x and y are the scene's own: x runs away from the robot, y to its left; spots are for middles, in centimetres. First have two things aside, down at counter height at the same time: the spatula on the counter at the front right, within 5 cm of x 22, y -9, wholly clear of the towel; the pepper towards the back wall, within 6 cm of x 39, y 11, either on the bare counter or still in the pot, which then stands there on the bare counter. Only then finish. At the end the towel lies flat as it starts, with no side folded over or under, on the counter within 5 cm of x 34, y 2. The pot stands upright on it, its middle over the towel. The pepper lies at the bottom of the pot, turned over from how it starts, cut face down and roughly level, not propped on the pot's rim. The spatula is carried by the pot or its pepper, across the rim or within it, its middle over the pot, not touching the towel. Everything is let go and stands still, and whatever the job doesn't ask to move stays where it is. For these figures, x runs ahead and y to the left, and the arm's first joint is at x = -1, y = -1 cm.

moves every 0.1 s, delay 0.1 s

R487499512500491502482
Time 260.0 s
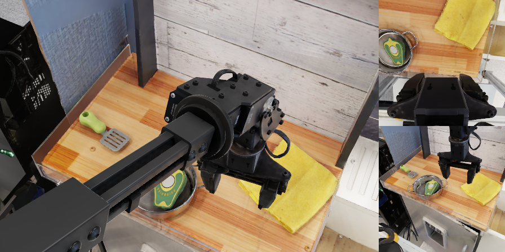C555 R514617307506600500406506534051

R474499522500482504482
R462506537502472503489
R456515544503466502500
R451520547503463502500
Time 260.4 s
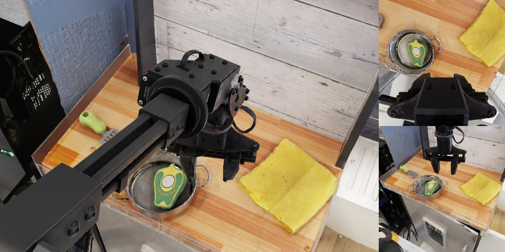C555 R502619319501600506400501499033

R450520544502464502500
R450521544502465502500
R450522543502465502500
R450524542502465502500
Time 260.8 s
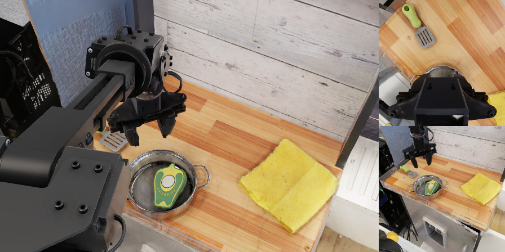C555 R483627338494599510413500450033

R450524542503465501500
R459524533503473500500
R467524524502480501500
R485514510500490500500
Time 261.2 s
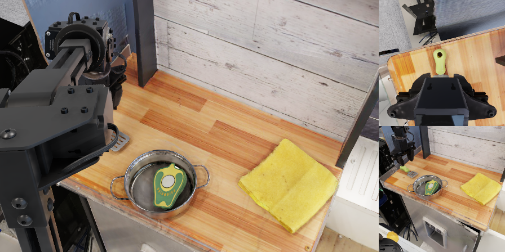C555 R467636352488599511440502420033

R498505501498499499500
R503500499
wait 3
R505510498499502498500
R508520497498503497500
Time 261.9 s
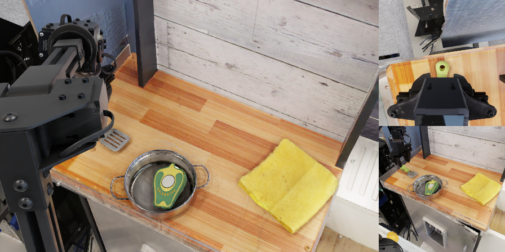C555 R465638353487599511441502419033

R500523497498501499500
R493524496498499501500
R496513497
R501504497
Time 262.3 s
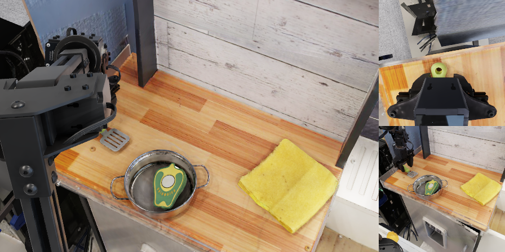C555 R466645353489599511440502420033

R501500498
R500501498
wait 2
R499500498
R499500498
hold
R500500499500500499494
R500500498499500499494
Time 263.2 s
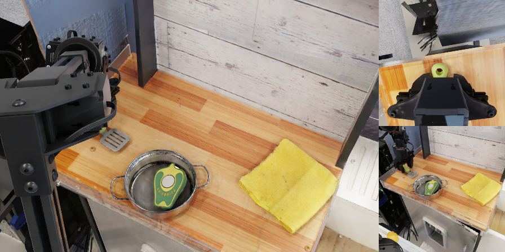C555 R466645353489599511440502420030

R500500499499500500488
R499500499500500500488
R500500499500500499488
R500500499500500499489
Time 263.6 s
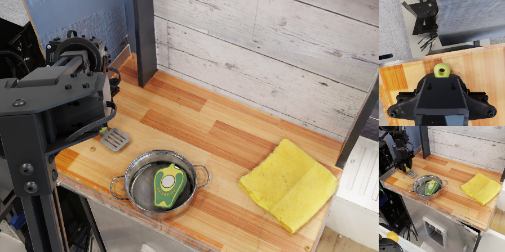C555 R466645353489599511440502420021

R500500499500500500494
R507484488499500499494
R516469476499499497494
R521460462501501499504
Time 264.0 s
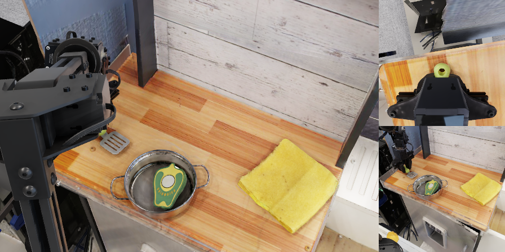C555 R467641348490599508441500419021

R528458454502504502500
R540469453501505502500
R551478457501506501500
R559490459501509500500
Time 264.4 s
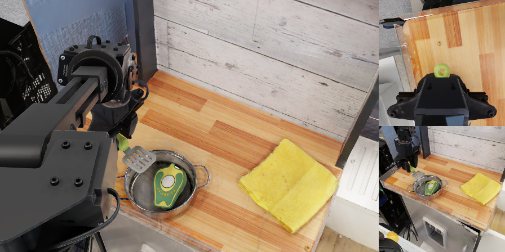C555 R483628331489599509440501420021

R562498461502510500500
R560513463501509501500
R559524463500510501500
R555530464499510500500
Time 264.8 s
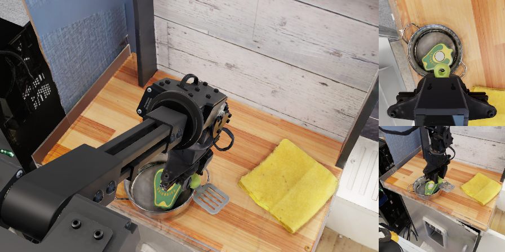C555 R508631318491599512433503426021

R550534464498509501500
R537528476500506501500
R527523485500506500500
R512512493
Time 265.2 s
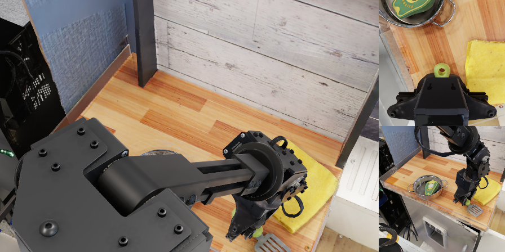C555 R523643308491599512427502431021

R501503498499500501500
hold
hold
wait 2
R501500500500500500531
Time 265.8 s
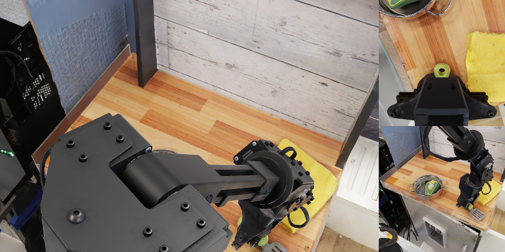C555 R524644307491599512427501432021

R501499500500499500531
R489488503497507497521
R478476506494516494500
R464471518495524488500
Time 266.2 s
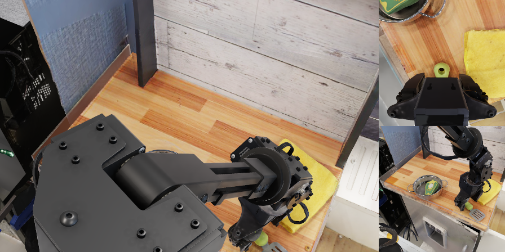C555 R521640308496600509418501443050

R454472525495532484500
R448480532497534481500
R465490523500518487500
R462494526501521486500
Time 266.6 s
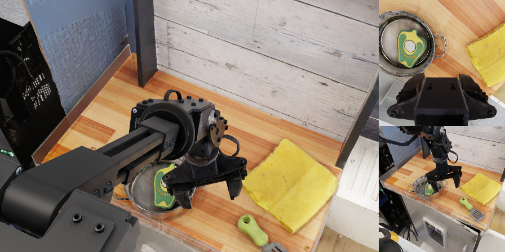C555 R503632316517599501403517482050

R464498524502529484500
R462503526503521485500
R481514511501510492500
R499520500
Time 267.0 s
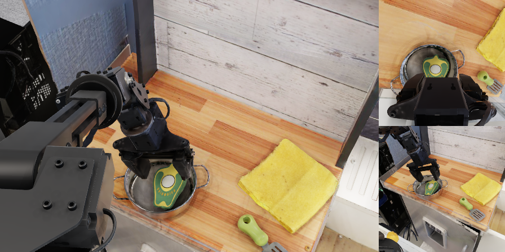C555 R490632323534594496408534517050

R504513497
R501504496
R500501498
hold
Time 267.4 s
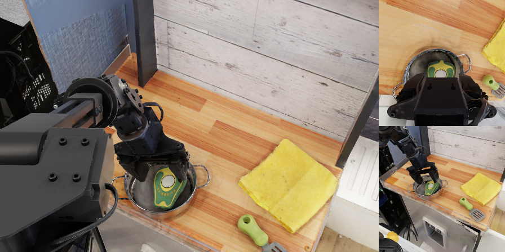C555 R491635323534594497408534517050

hold
R500501498
R500501498
hold
R502505498
R503509497
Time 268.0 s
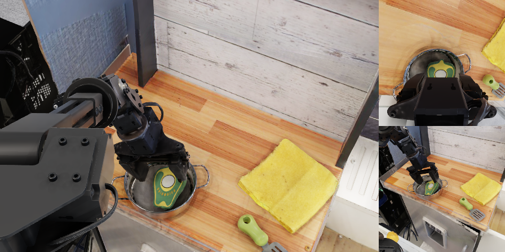C555 R491635323534594497408534517050

R504514497
R505517496498500501500
R505515496
R505512496
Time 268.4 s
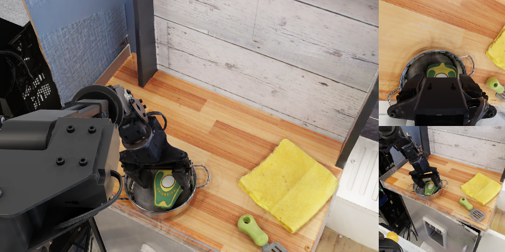C555 R492640323534594496407534517050

R502506498
R500501499
hold
hold
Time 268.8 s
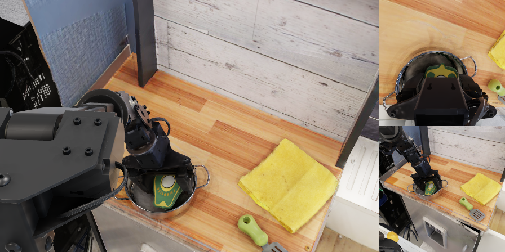C555 R493642322534594496407534516050

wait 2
R499500500501500500494
R499500500500500500494
R500500499500500500488
R500500499500500500488
R500500499500500500488
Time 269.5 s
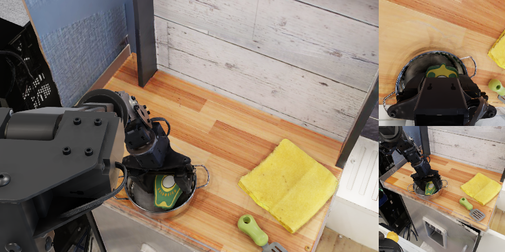C555 R493642322534594496407534517046

R500500499500500500494
R496485506499492502494
R490471513498484505494
R495474521497470508504
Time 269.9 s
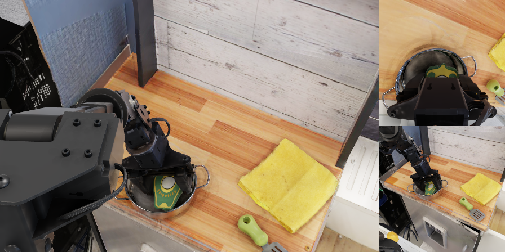C555 R492638323531595494405532505046

R500481527497457511500
R503487527497455511500
R505488528499456510500
R504491529501455509500
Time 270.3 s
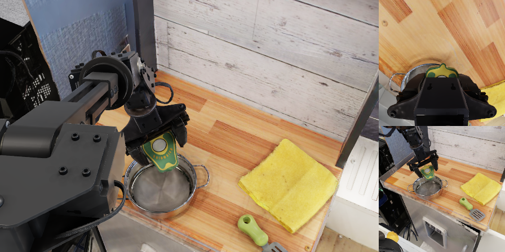C555 R492631336516598508422517440046

R503495528502455507500
R504504530505454504500
R504510533508453503500
R504516531509454502500
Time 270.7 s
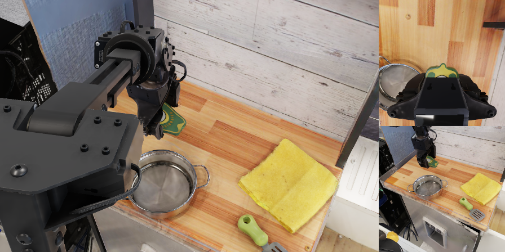C555 R493632349499598518481518404046

R504518530509454501500
R504519526509459499500
R504519524510463498500
R504518517507476499500
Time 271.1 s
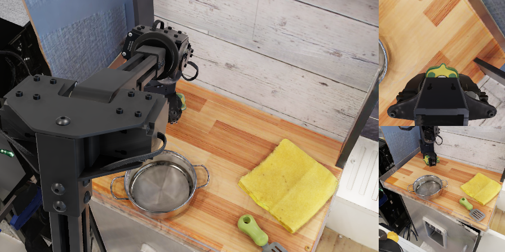C555 R492638361484595527543531415046

R504517511504488500500
R501510504502493500500
R499502500
hold
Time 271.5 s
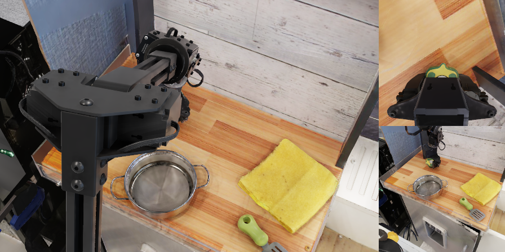C555 R492642364481594528553533422046

hold
hold
hold
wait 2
R500500500499499500514
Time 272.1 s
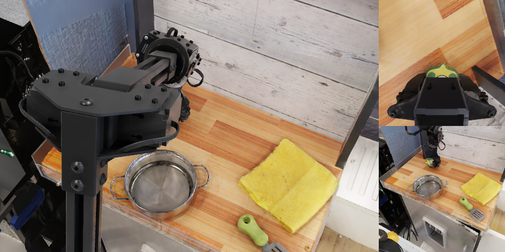C555 R492642364481594528553534422046

R500500500499500500505
hold
hold
R506485491498503500500
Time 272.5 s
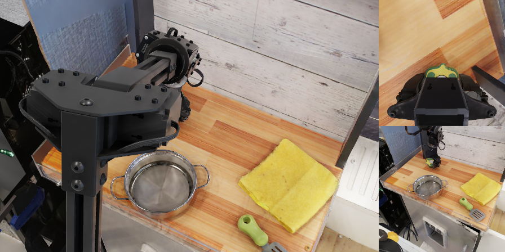C555 R492642364481594528553534422050

R512471482496505500500
R529473471492522502500
R545484463488539503500
R553496457485546503500
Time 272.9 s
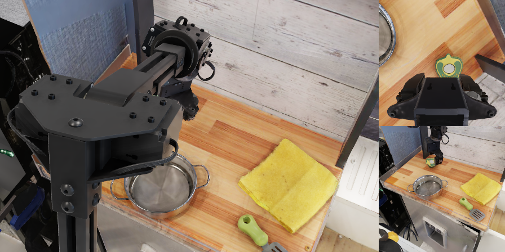C555 R502634355485596522526526407050

R554501457484548502500
R554503458485548500500
R554505460487548497500
R546510469491538496500
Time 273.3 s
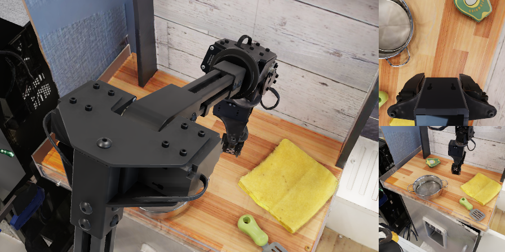C555 R524635337496600509457506410050

R536514478495526496500
R517510489497513498500
R502503497499503500500
hold
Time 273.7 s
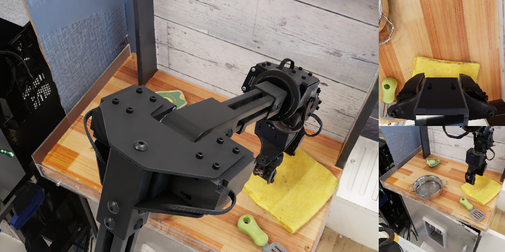C555 R533639331499600504438502422050

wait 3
R497509500500500501500
R494518501
R495520500
R495519498498499503500
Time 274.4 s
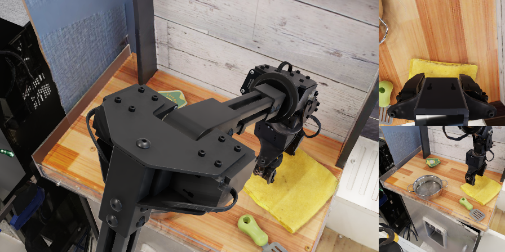C555 R532643332501600505438504422050

R488511505499500502500
R481505512499502501500
R470503520
R464502524
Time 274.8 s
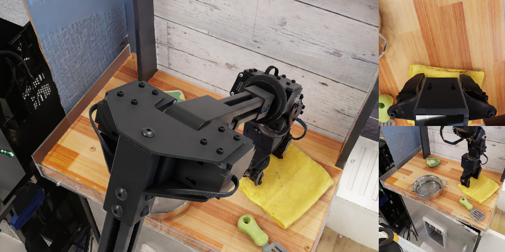C555 R526645336500600504436503423050

R461502526
R460503527499498500500
R467504523
R474503518499497500500
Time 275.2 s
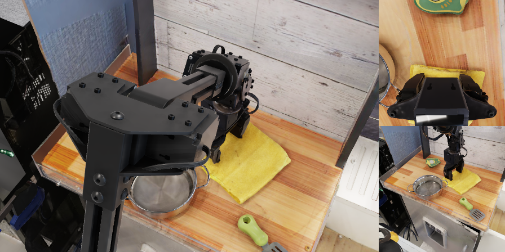C555 R512645345500600505437504423050

R486495510
R495487504499498499500
R501491501
R502498500
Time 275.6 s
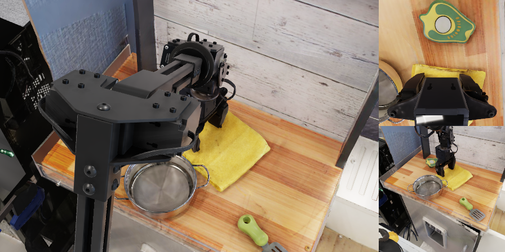C555 R508644347499600503438502422050

R502500500
R502499500
hold
hold
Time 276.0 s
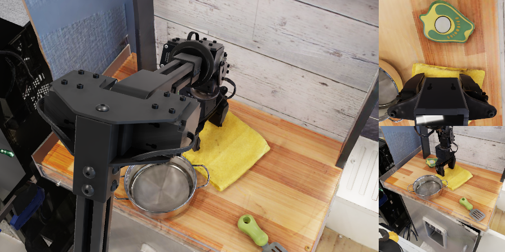C555 R508644347499600503438502422050

hold
hold
hold
hold
hold
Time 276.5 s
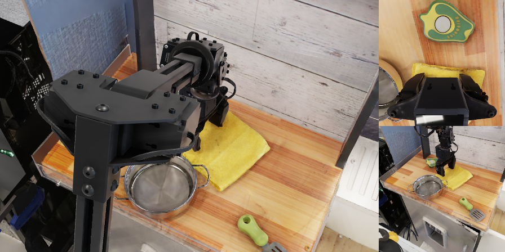C555 R508644347500600503438502422050

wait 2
R498485499500498500500
R494471498500494499500
R481471487502486500500
R467479475503478502500
R467494473501480502500
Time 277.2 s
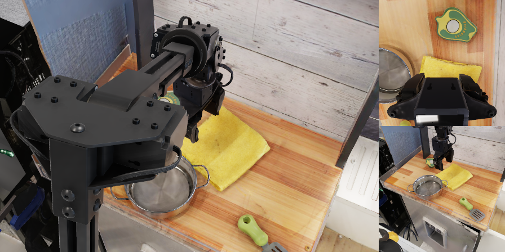C555 R503633342500600503453503412050

R474504480501484501500
R488506488500492500500
R497503493498499501500
R500502496
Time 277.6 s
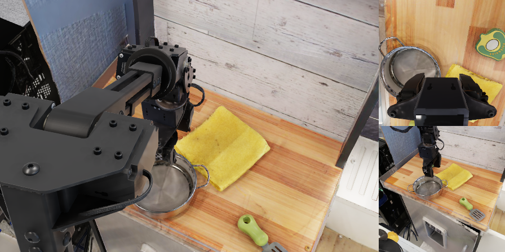C555 R497634338499600504466504406050

R500502497
R499501498
R498501498
R498501498
R499501499
R499502498
R499502498
R499501498
R499502498
R499501499
R498502498
R499502498
R497511497499497501494
R494520496499494501494
R494523496499496502488
R495525495497499502488
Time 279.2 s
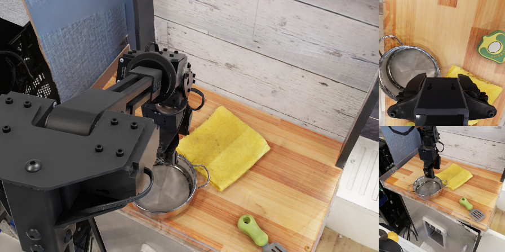C555 R497638338499600505470505405041

R498515496498500501489
R500505496498500500495
R500502497
R499503498
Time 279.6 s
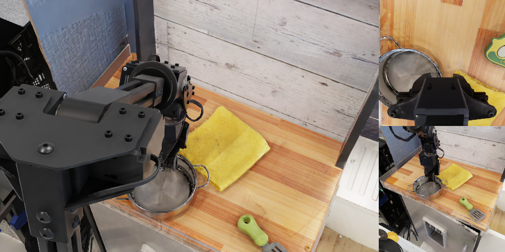C555 R497641337498600504470503405031

R498503498
R498502497
R498502498
R498502498
R499503498
R499503498
R498502498
R498502497
R498502498
R498502498
R498503498
R499502498499500501469
R498502498499501501469
R499502498499501501483
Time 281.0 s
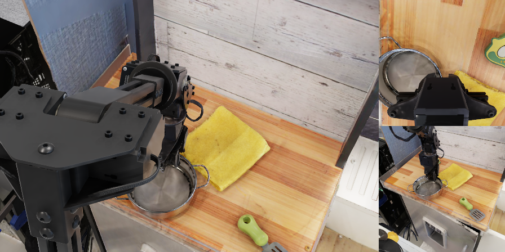C555 R496641337498600504470503405007

R499502497499500501494
R499502498499500500494
R499502498499500500494
R499502498
R498502498
R498502498
R498503497
R498502498
R499503498
R499502498
R498502498
R498503498
R508489500500510500495
R519477502501520498495
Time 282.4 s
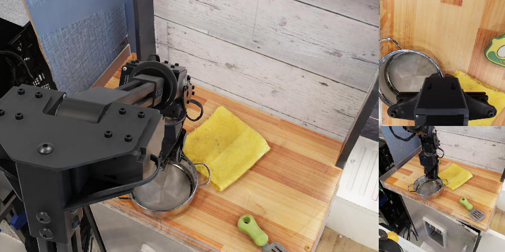C555 R496641337498600503466502406007

R530481503500532498495
R538486505500541499495
R546497508499544500495
R551505513499543500495
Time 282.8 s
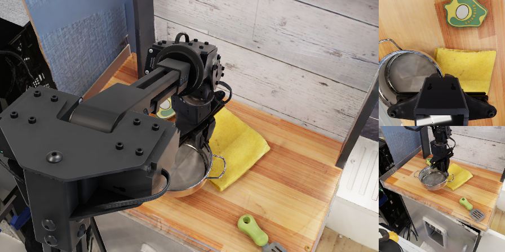C555 R510634339502600504423504437007

R547511513499536500495
R543515511499529500495
R530517509500519500495
R521518507501512499495
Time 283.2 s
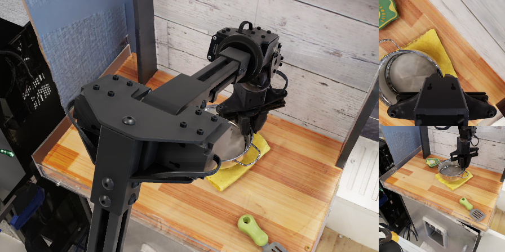C555 R525638345503600504403504475007

R508510503500505500495
R499503500
R498501499
R498502499
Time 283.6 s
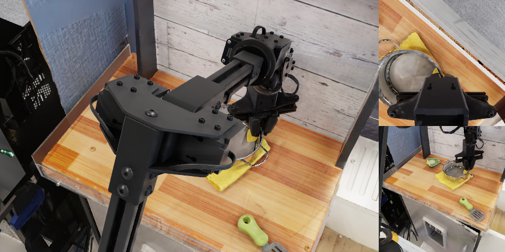C555 R527640345504600503402505478007

R498502499
R499502499
R499502499
R499503499
R499503499
R499503499
R499502499
R499502499
hold
R499502499
hold
R499500499500500501540
R499501499499500501540
R491488502503506495535
R483475505508512489516
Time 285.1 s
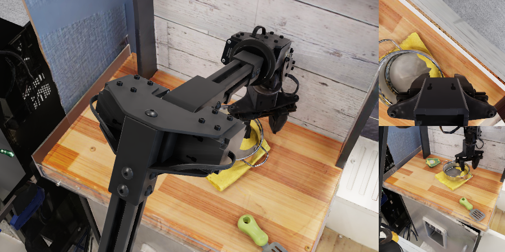C555 R527639345506600504401506484047

R473472508516519482500
R464476512521525478500
R459485510524525479500
R459488511526523480500
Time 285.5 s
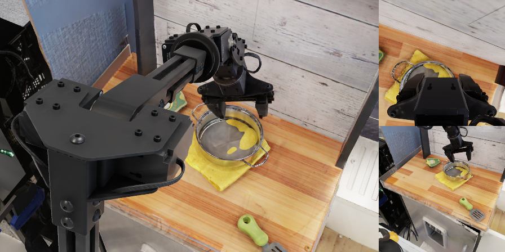C555 R515630348540589523410533530050

R471494506516510489500
R472500506516509490500
R482501503513510493500
R474504504517511490500
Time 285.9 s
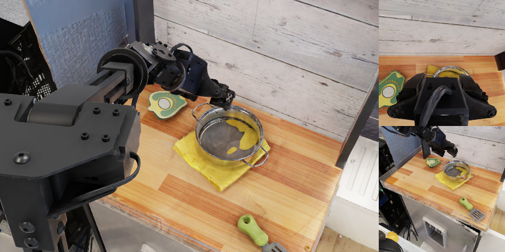C555 R505629351557574535423533554050

R468504506530518487500
R459505509535516484500
R454515511537511487500
R456521513538508488500
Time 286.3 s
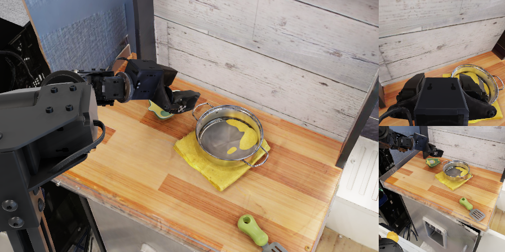C555 R492629355579540546448503585050

R469531508523503491500
R479537506511499493500
R493524500503500497500
R500513498498501500500
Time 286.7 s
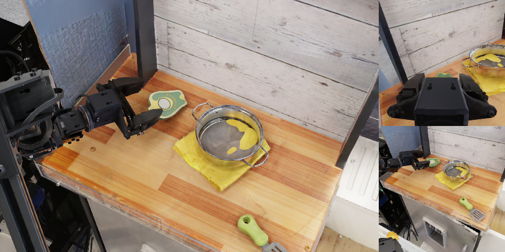C555 R484642357584522550451488587050

R502503498
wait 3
R504503503
R509505505500499501500
R514506506
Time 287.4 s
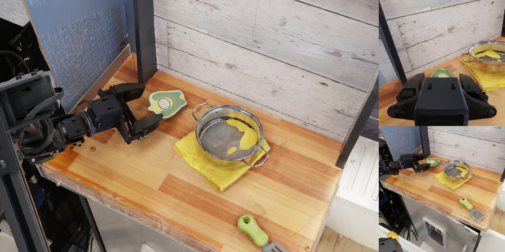C555 R484642358583522551451488586050

R517507507
R515508506
R512507505499501500500
R506504502
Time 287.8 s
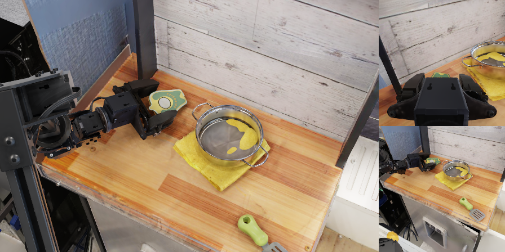C555 R490644360584522550451487587050

R502501499
hold
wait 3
R500501499499500500494
R499500499500500500494
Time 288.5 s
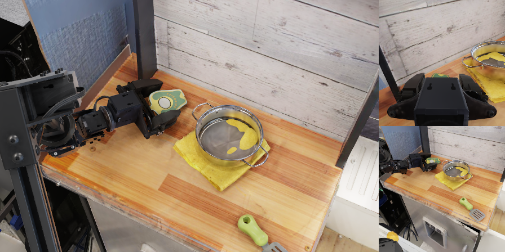C555 R490644360584522550452487587048

R499500500500500500488
R500500500500500500488
R500500500500500500488
R500501499500500500494
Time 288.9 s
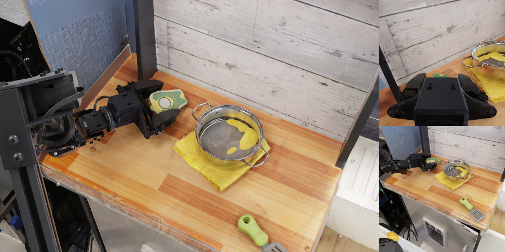C555 R490644360584522550452487587046

R499500500500500500494
R503487497492499498494
R507473493485498496504
R511469490472494491500
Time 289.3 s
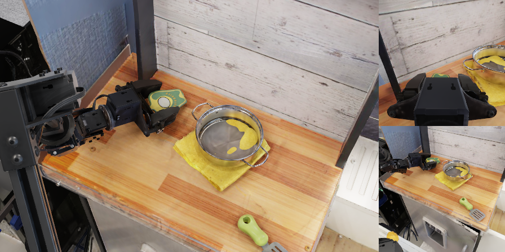C555 R490640360583525550448500585046

R516473489460491487500
R517482489458488487500
R516487489459487487500
R516491488457485487500
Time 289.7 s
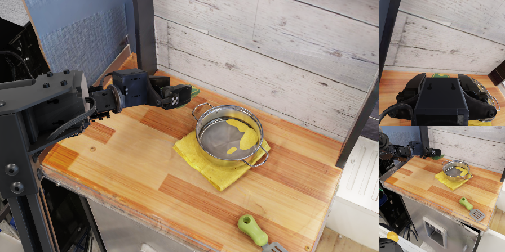C555 R497631355581536547442561554046

R516494489458484489500
R516495489458482490500
R516496488458481490500
R516496489460480491500
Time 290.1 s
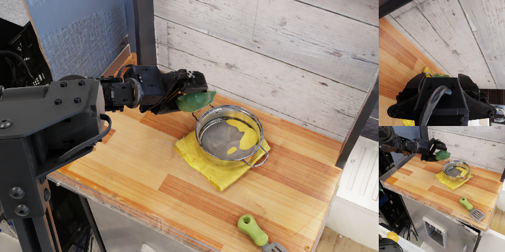C555 R503627352576549543452587487046

R516496491461479491500
R516498492461477492500
R516499492461476494500
R517501491462475494500
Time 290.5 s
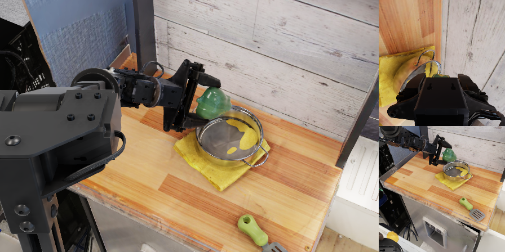C555 R509627349570563535482562424046

R517502492463474495500
R516506491463473496500
R516510491464473497500
R513512492472479499500
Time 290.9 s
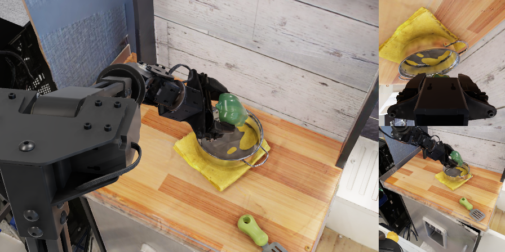C555 R515629348563573525526510404046

R511512494481486501500
R505508497490493500500
R501501499497499499500
hold
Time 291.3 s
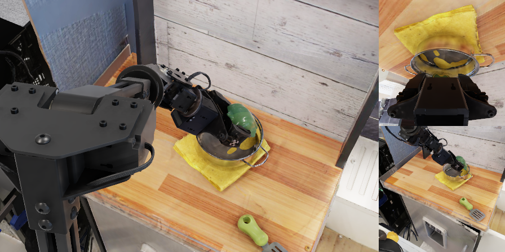C555 R517632347561577520538494408046

hold
hold
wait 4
R499508499
R498515498499499500500
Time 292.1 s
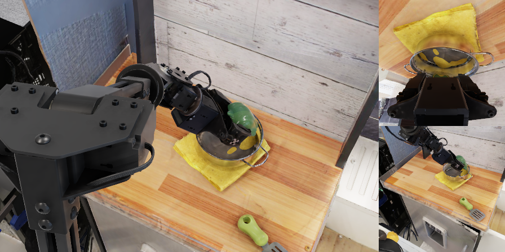C555 R517632347561577520537494407046

R498518498
R499517497
R498510497
R499502498500500500500
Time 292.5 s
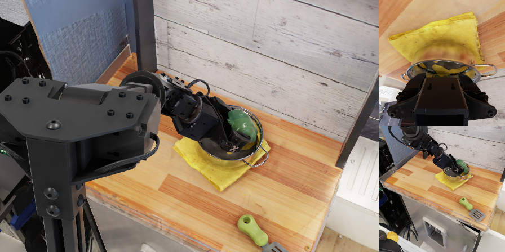C555 R518637347562576520538493408046

R499501498
R499501499
R498501499
R498502498
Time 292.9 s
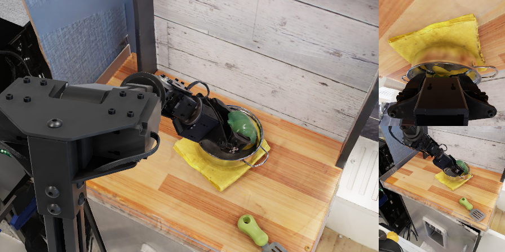C555 R518637347562576520537494407046

R498502498
R498501499
R498501499
R498502499
R499501499
R498501499
R498502498
R498501499
R498501499
R498501498499500501514
R498501499499499501505
R498501499
R498501499
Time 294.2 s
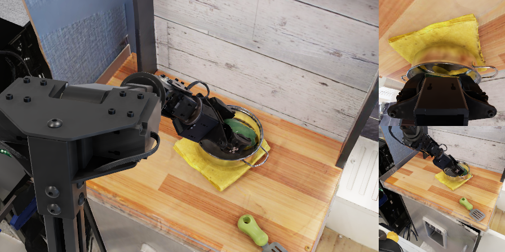C555 R518637347562576520537494407050

R490489491504506505500
R482479483507513511500
R485478475513524520500
R492483470518532527500
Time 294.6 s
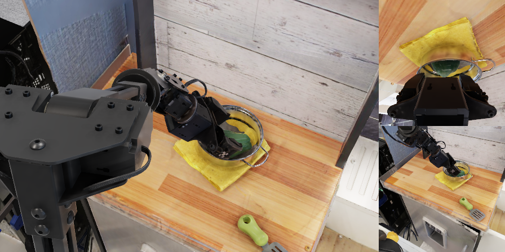C555 R512632341551585516519508402050

R502492460514538527500
R509496453510543527500
R514504449506543526500
R518509446503544526500
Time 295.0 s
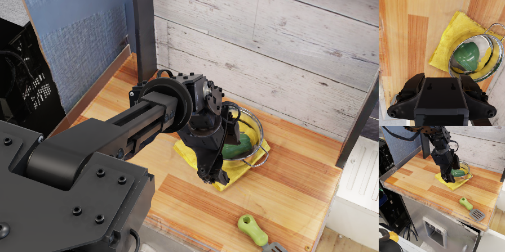C555 R516631324519598510456517412050

R516516454499536521500
R511522462496528516500
R506514480497514508500
R502506493499504502500
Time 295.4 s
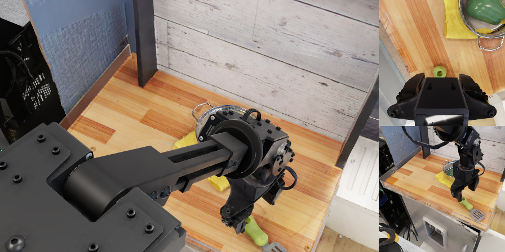C555 R522637309500600503424503435050

hold
hold
R499501499
hold
R499501499
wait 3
R500510499500502500494
R500519499500505501494
R499523498500502501488
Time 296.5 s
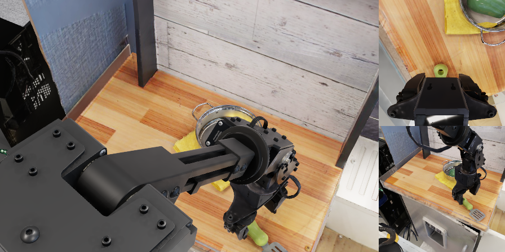C555 R523640310501600504423504436045

R499522497499500501491
R499511498
R499503499499499501500
hold
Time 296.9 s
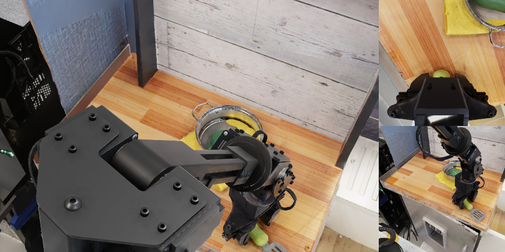C555 R522645309500600504423503437037

hold
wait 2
R500500500500500500494
R500500500500500500494
R500500500500500500488
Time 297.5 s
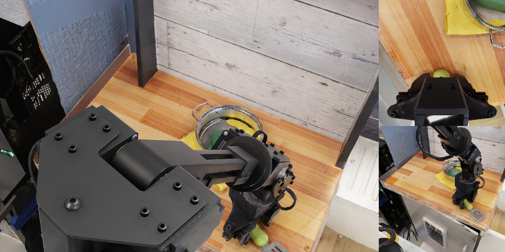C555 R522645309500600504423503436032

R500500500500500500488
R500500500500500500488
R500500500500500500488
R500500500500500500494
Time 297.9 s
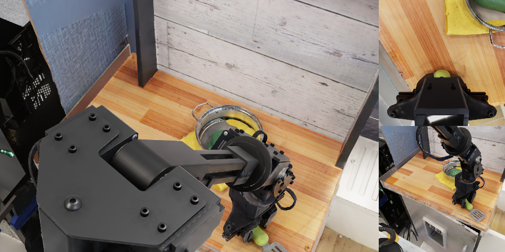C555 R522645309500600504423503436023

R498485513502504500494
R496471527504507500494
R494466544506511500504
R491466557506513500500
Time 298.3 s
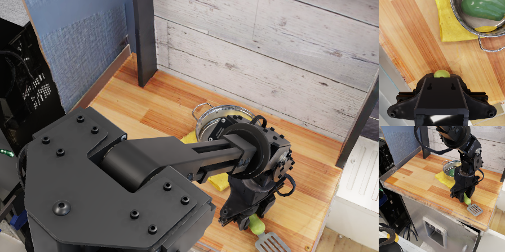C555 R521638316499600506416502446023

R488477563506514501500
R486485567507515502500
R485502564507514503500
R488512563508513502500
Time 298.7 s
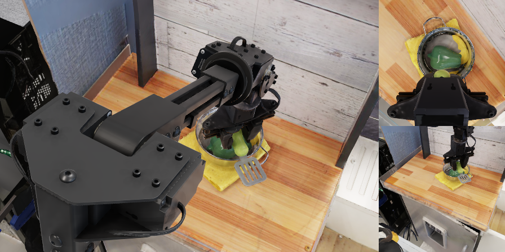C555 R515630341499599517405504468023

R490518545505509502500
R492518528503505502500
R496510511501502501500
R500502501
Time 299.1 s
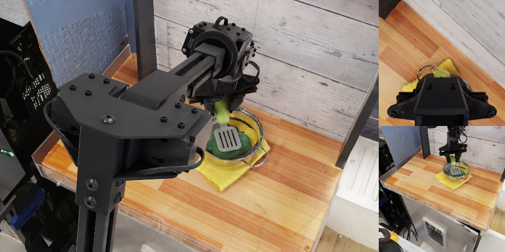C555 R512636353498598521403503477023

hold
hold
R499498502
R500498502
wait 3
R499500501500500499516
R499500500499500500516
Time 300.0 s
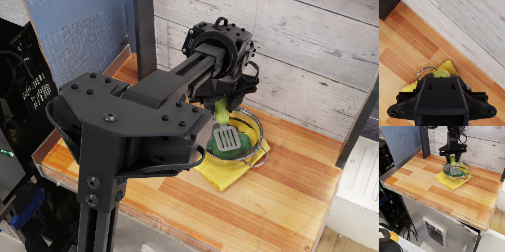C555 R512636353498598521403503477027

R498477498497500499511
R496455496495500498500
R488453505490499496500
R480460513484499495500
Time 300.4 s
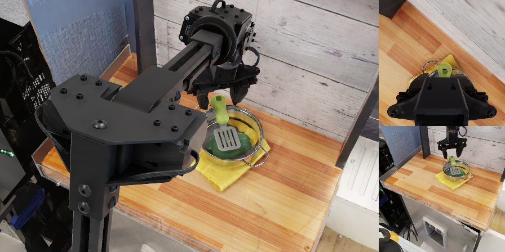C555 R511624352499599512402502479038

R483480511489498497500
R492497506498498499500
hold
R503500499
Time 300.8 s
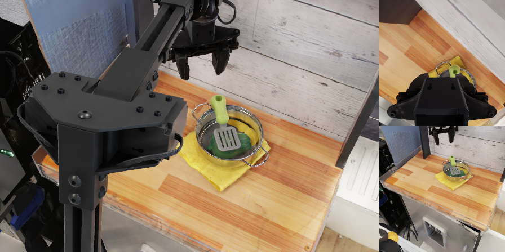C555 R505618355502600504403503475038

R502500499
R502500499
hold
hold
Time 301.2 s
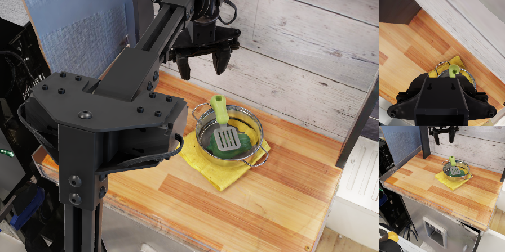C555 R505618355502600504403503476038

R502500499
R502500498
hold
hold
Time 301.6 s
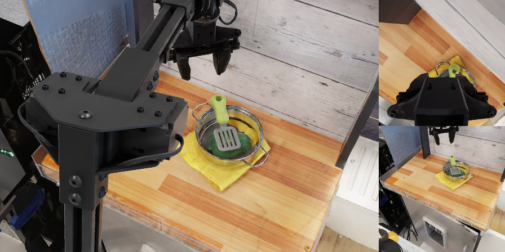C555 R505618355502600504403503476038

hold
hold
hold
hold
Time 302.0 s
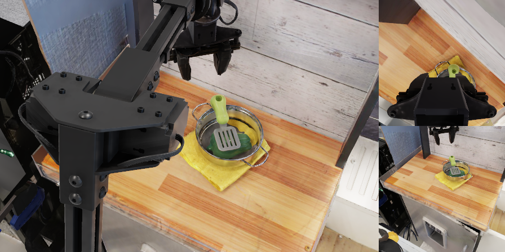C555 R506618355502600504403503476038

done
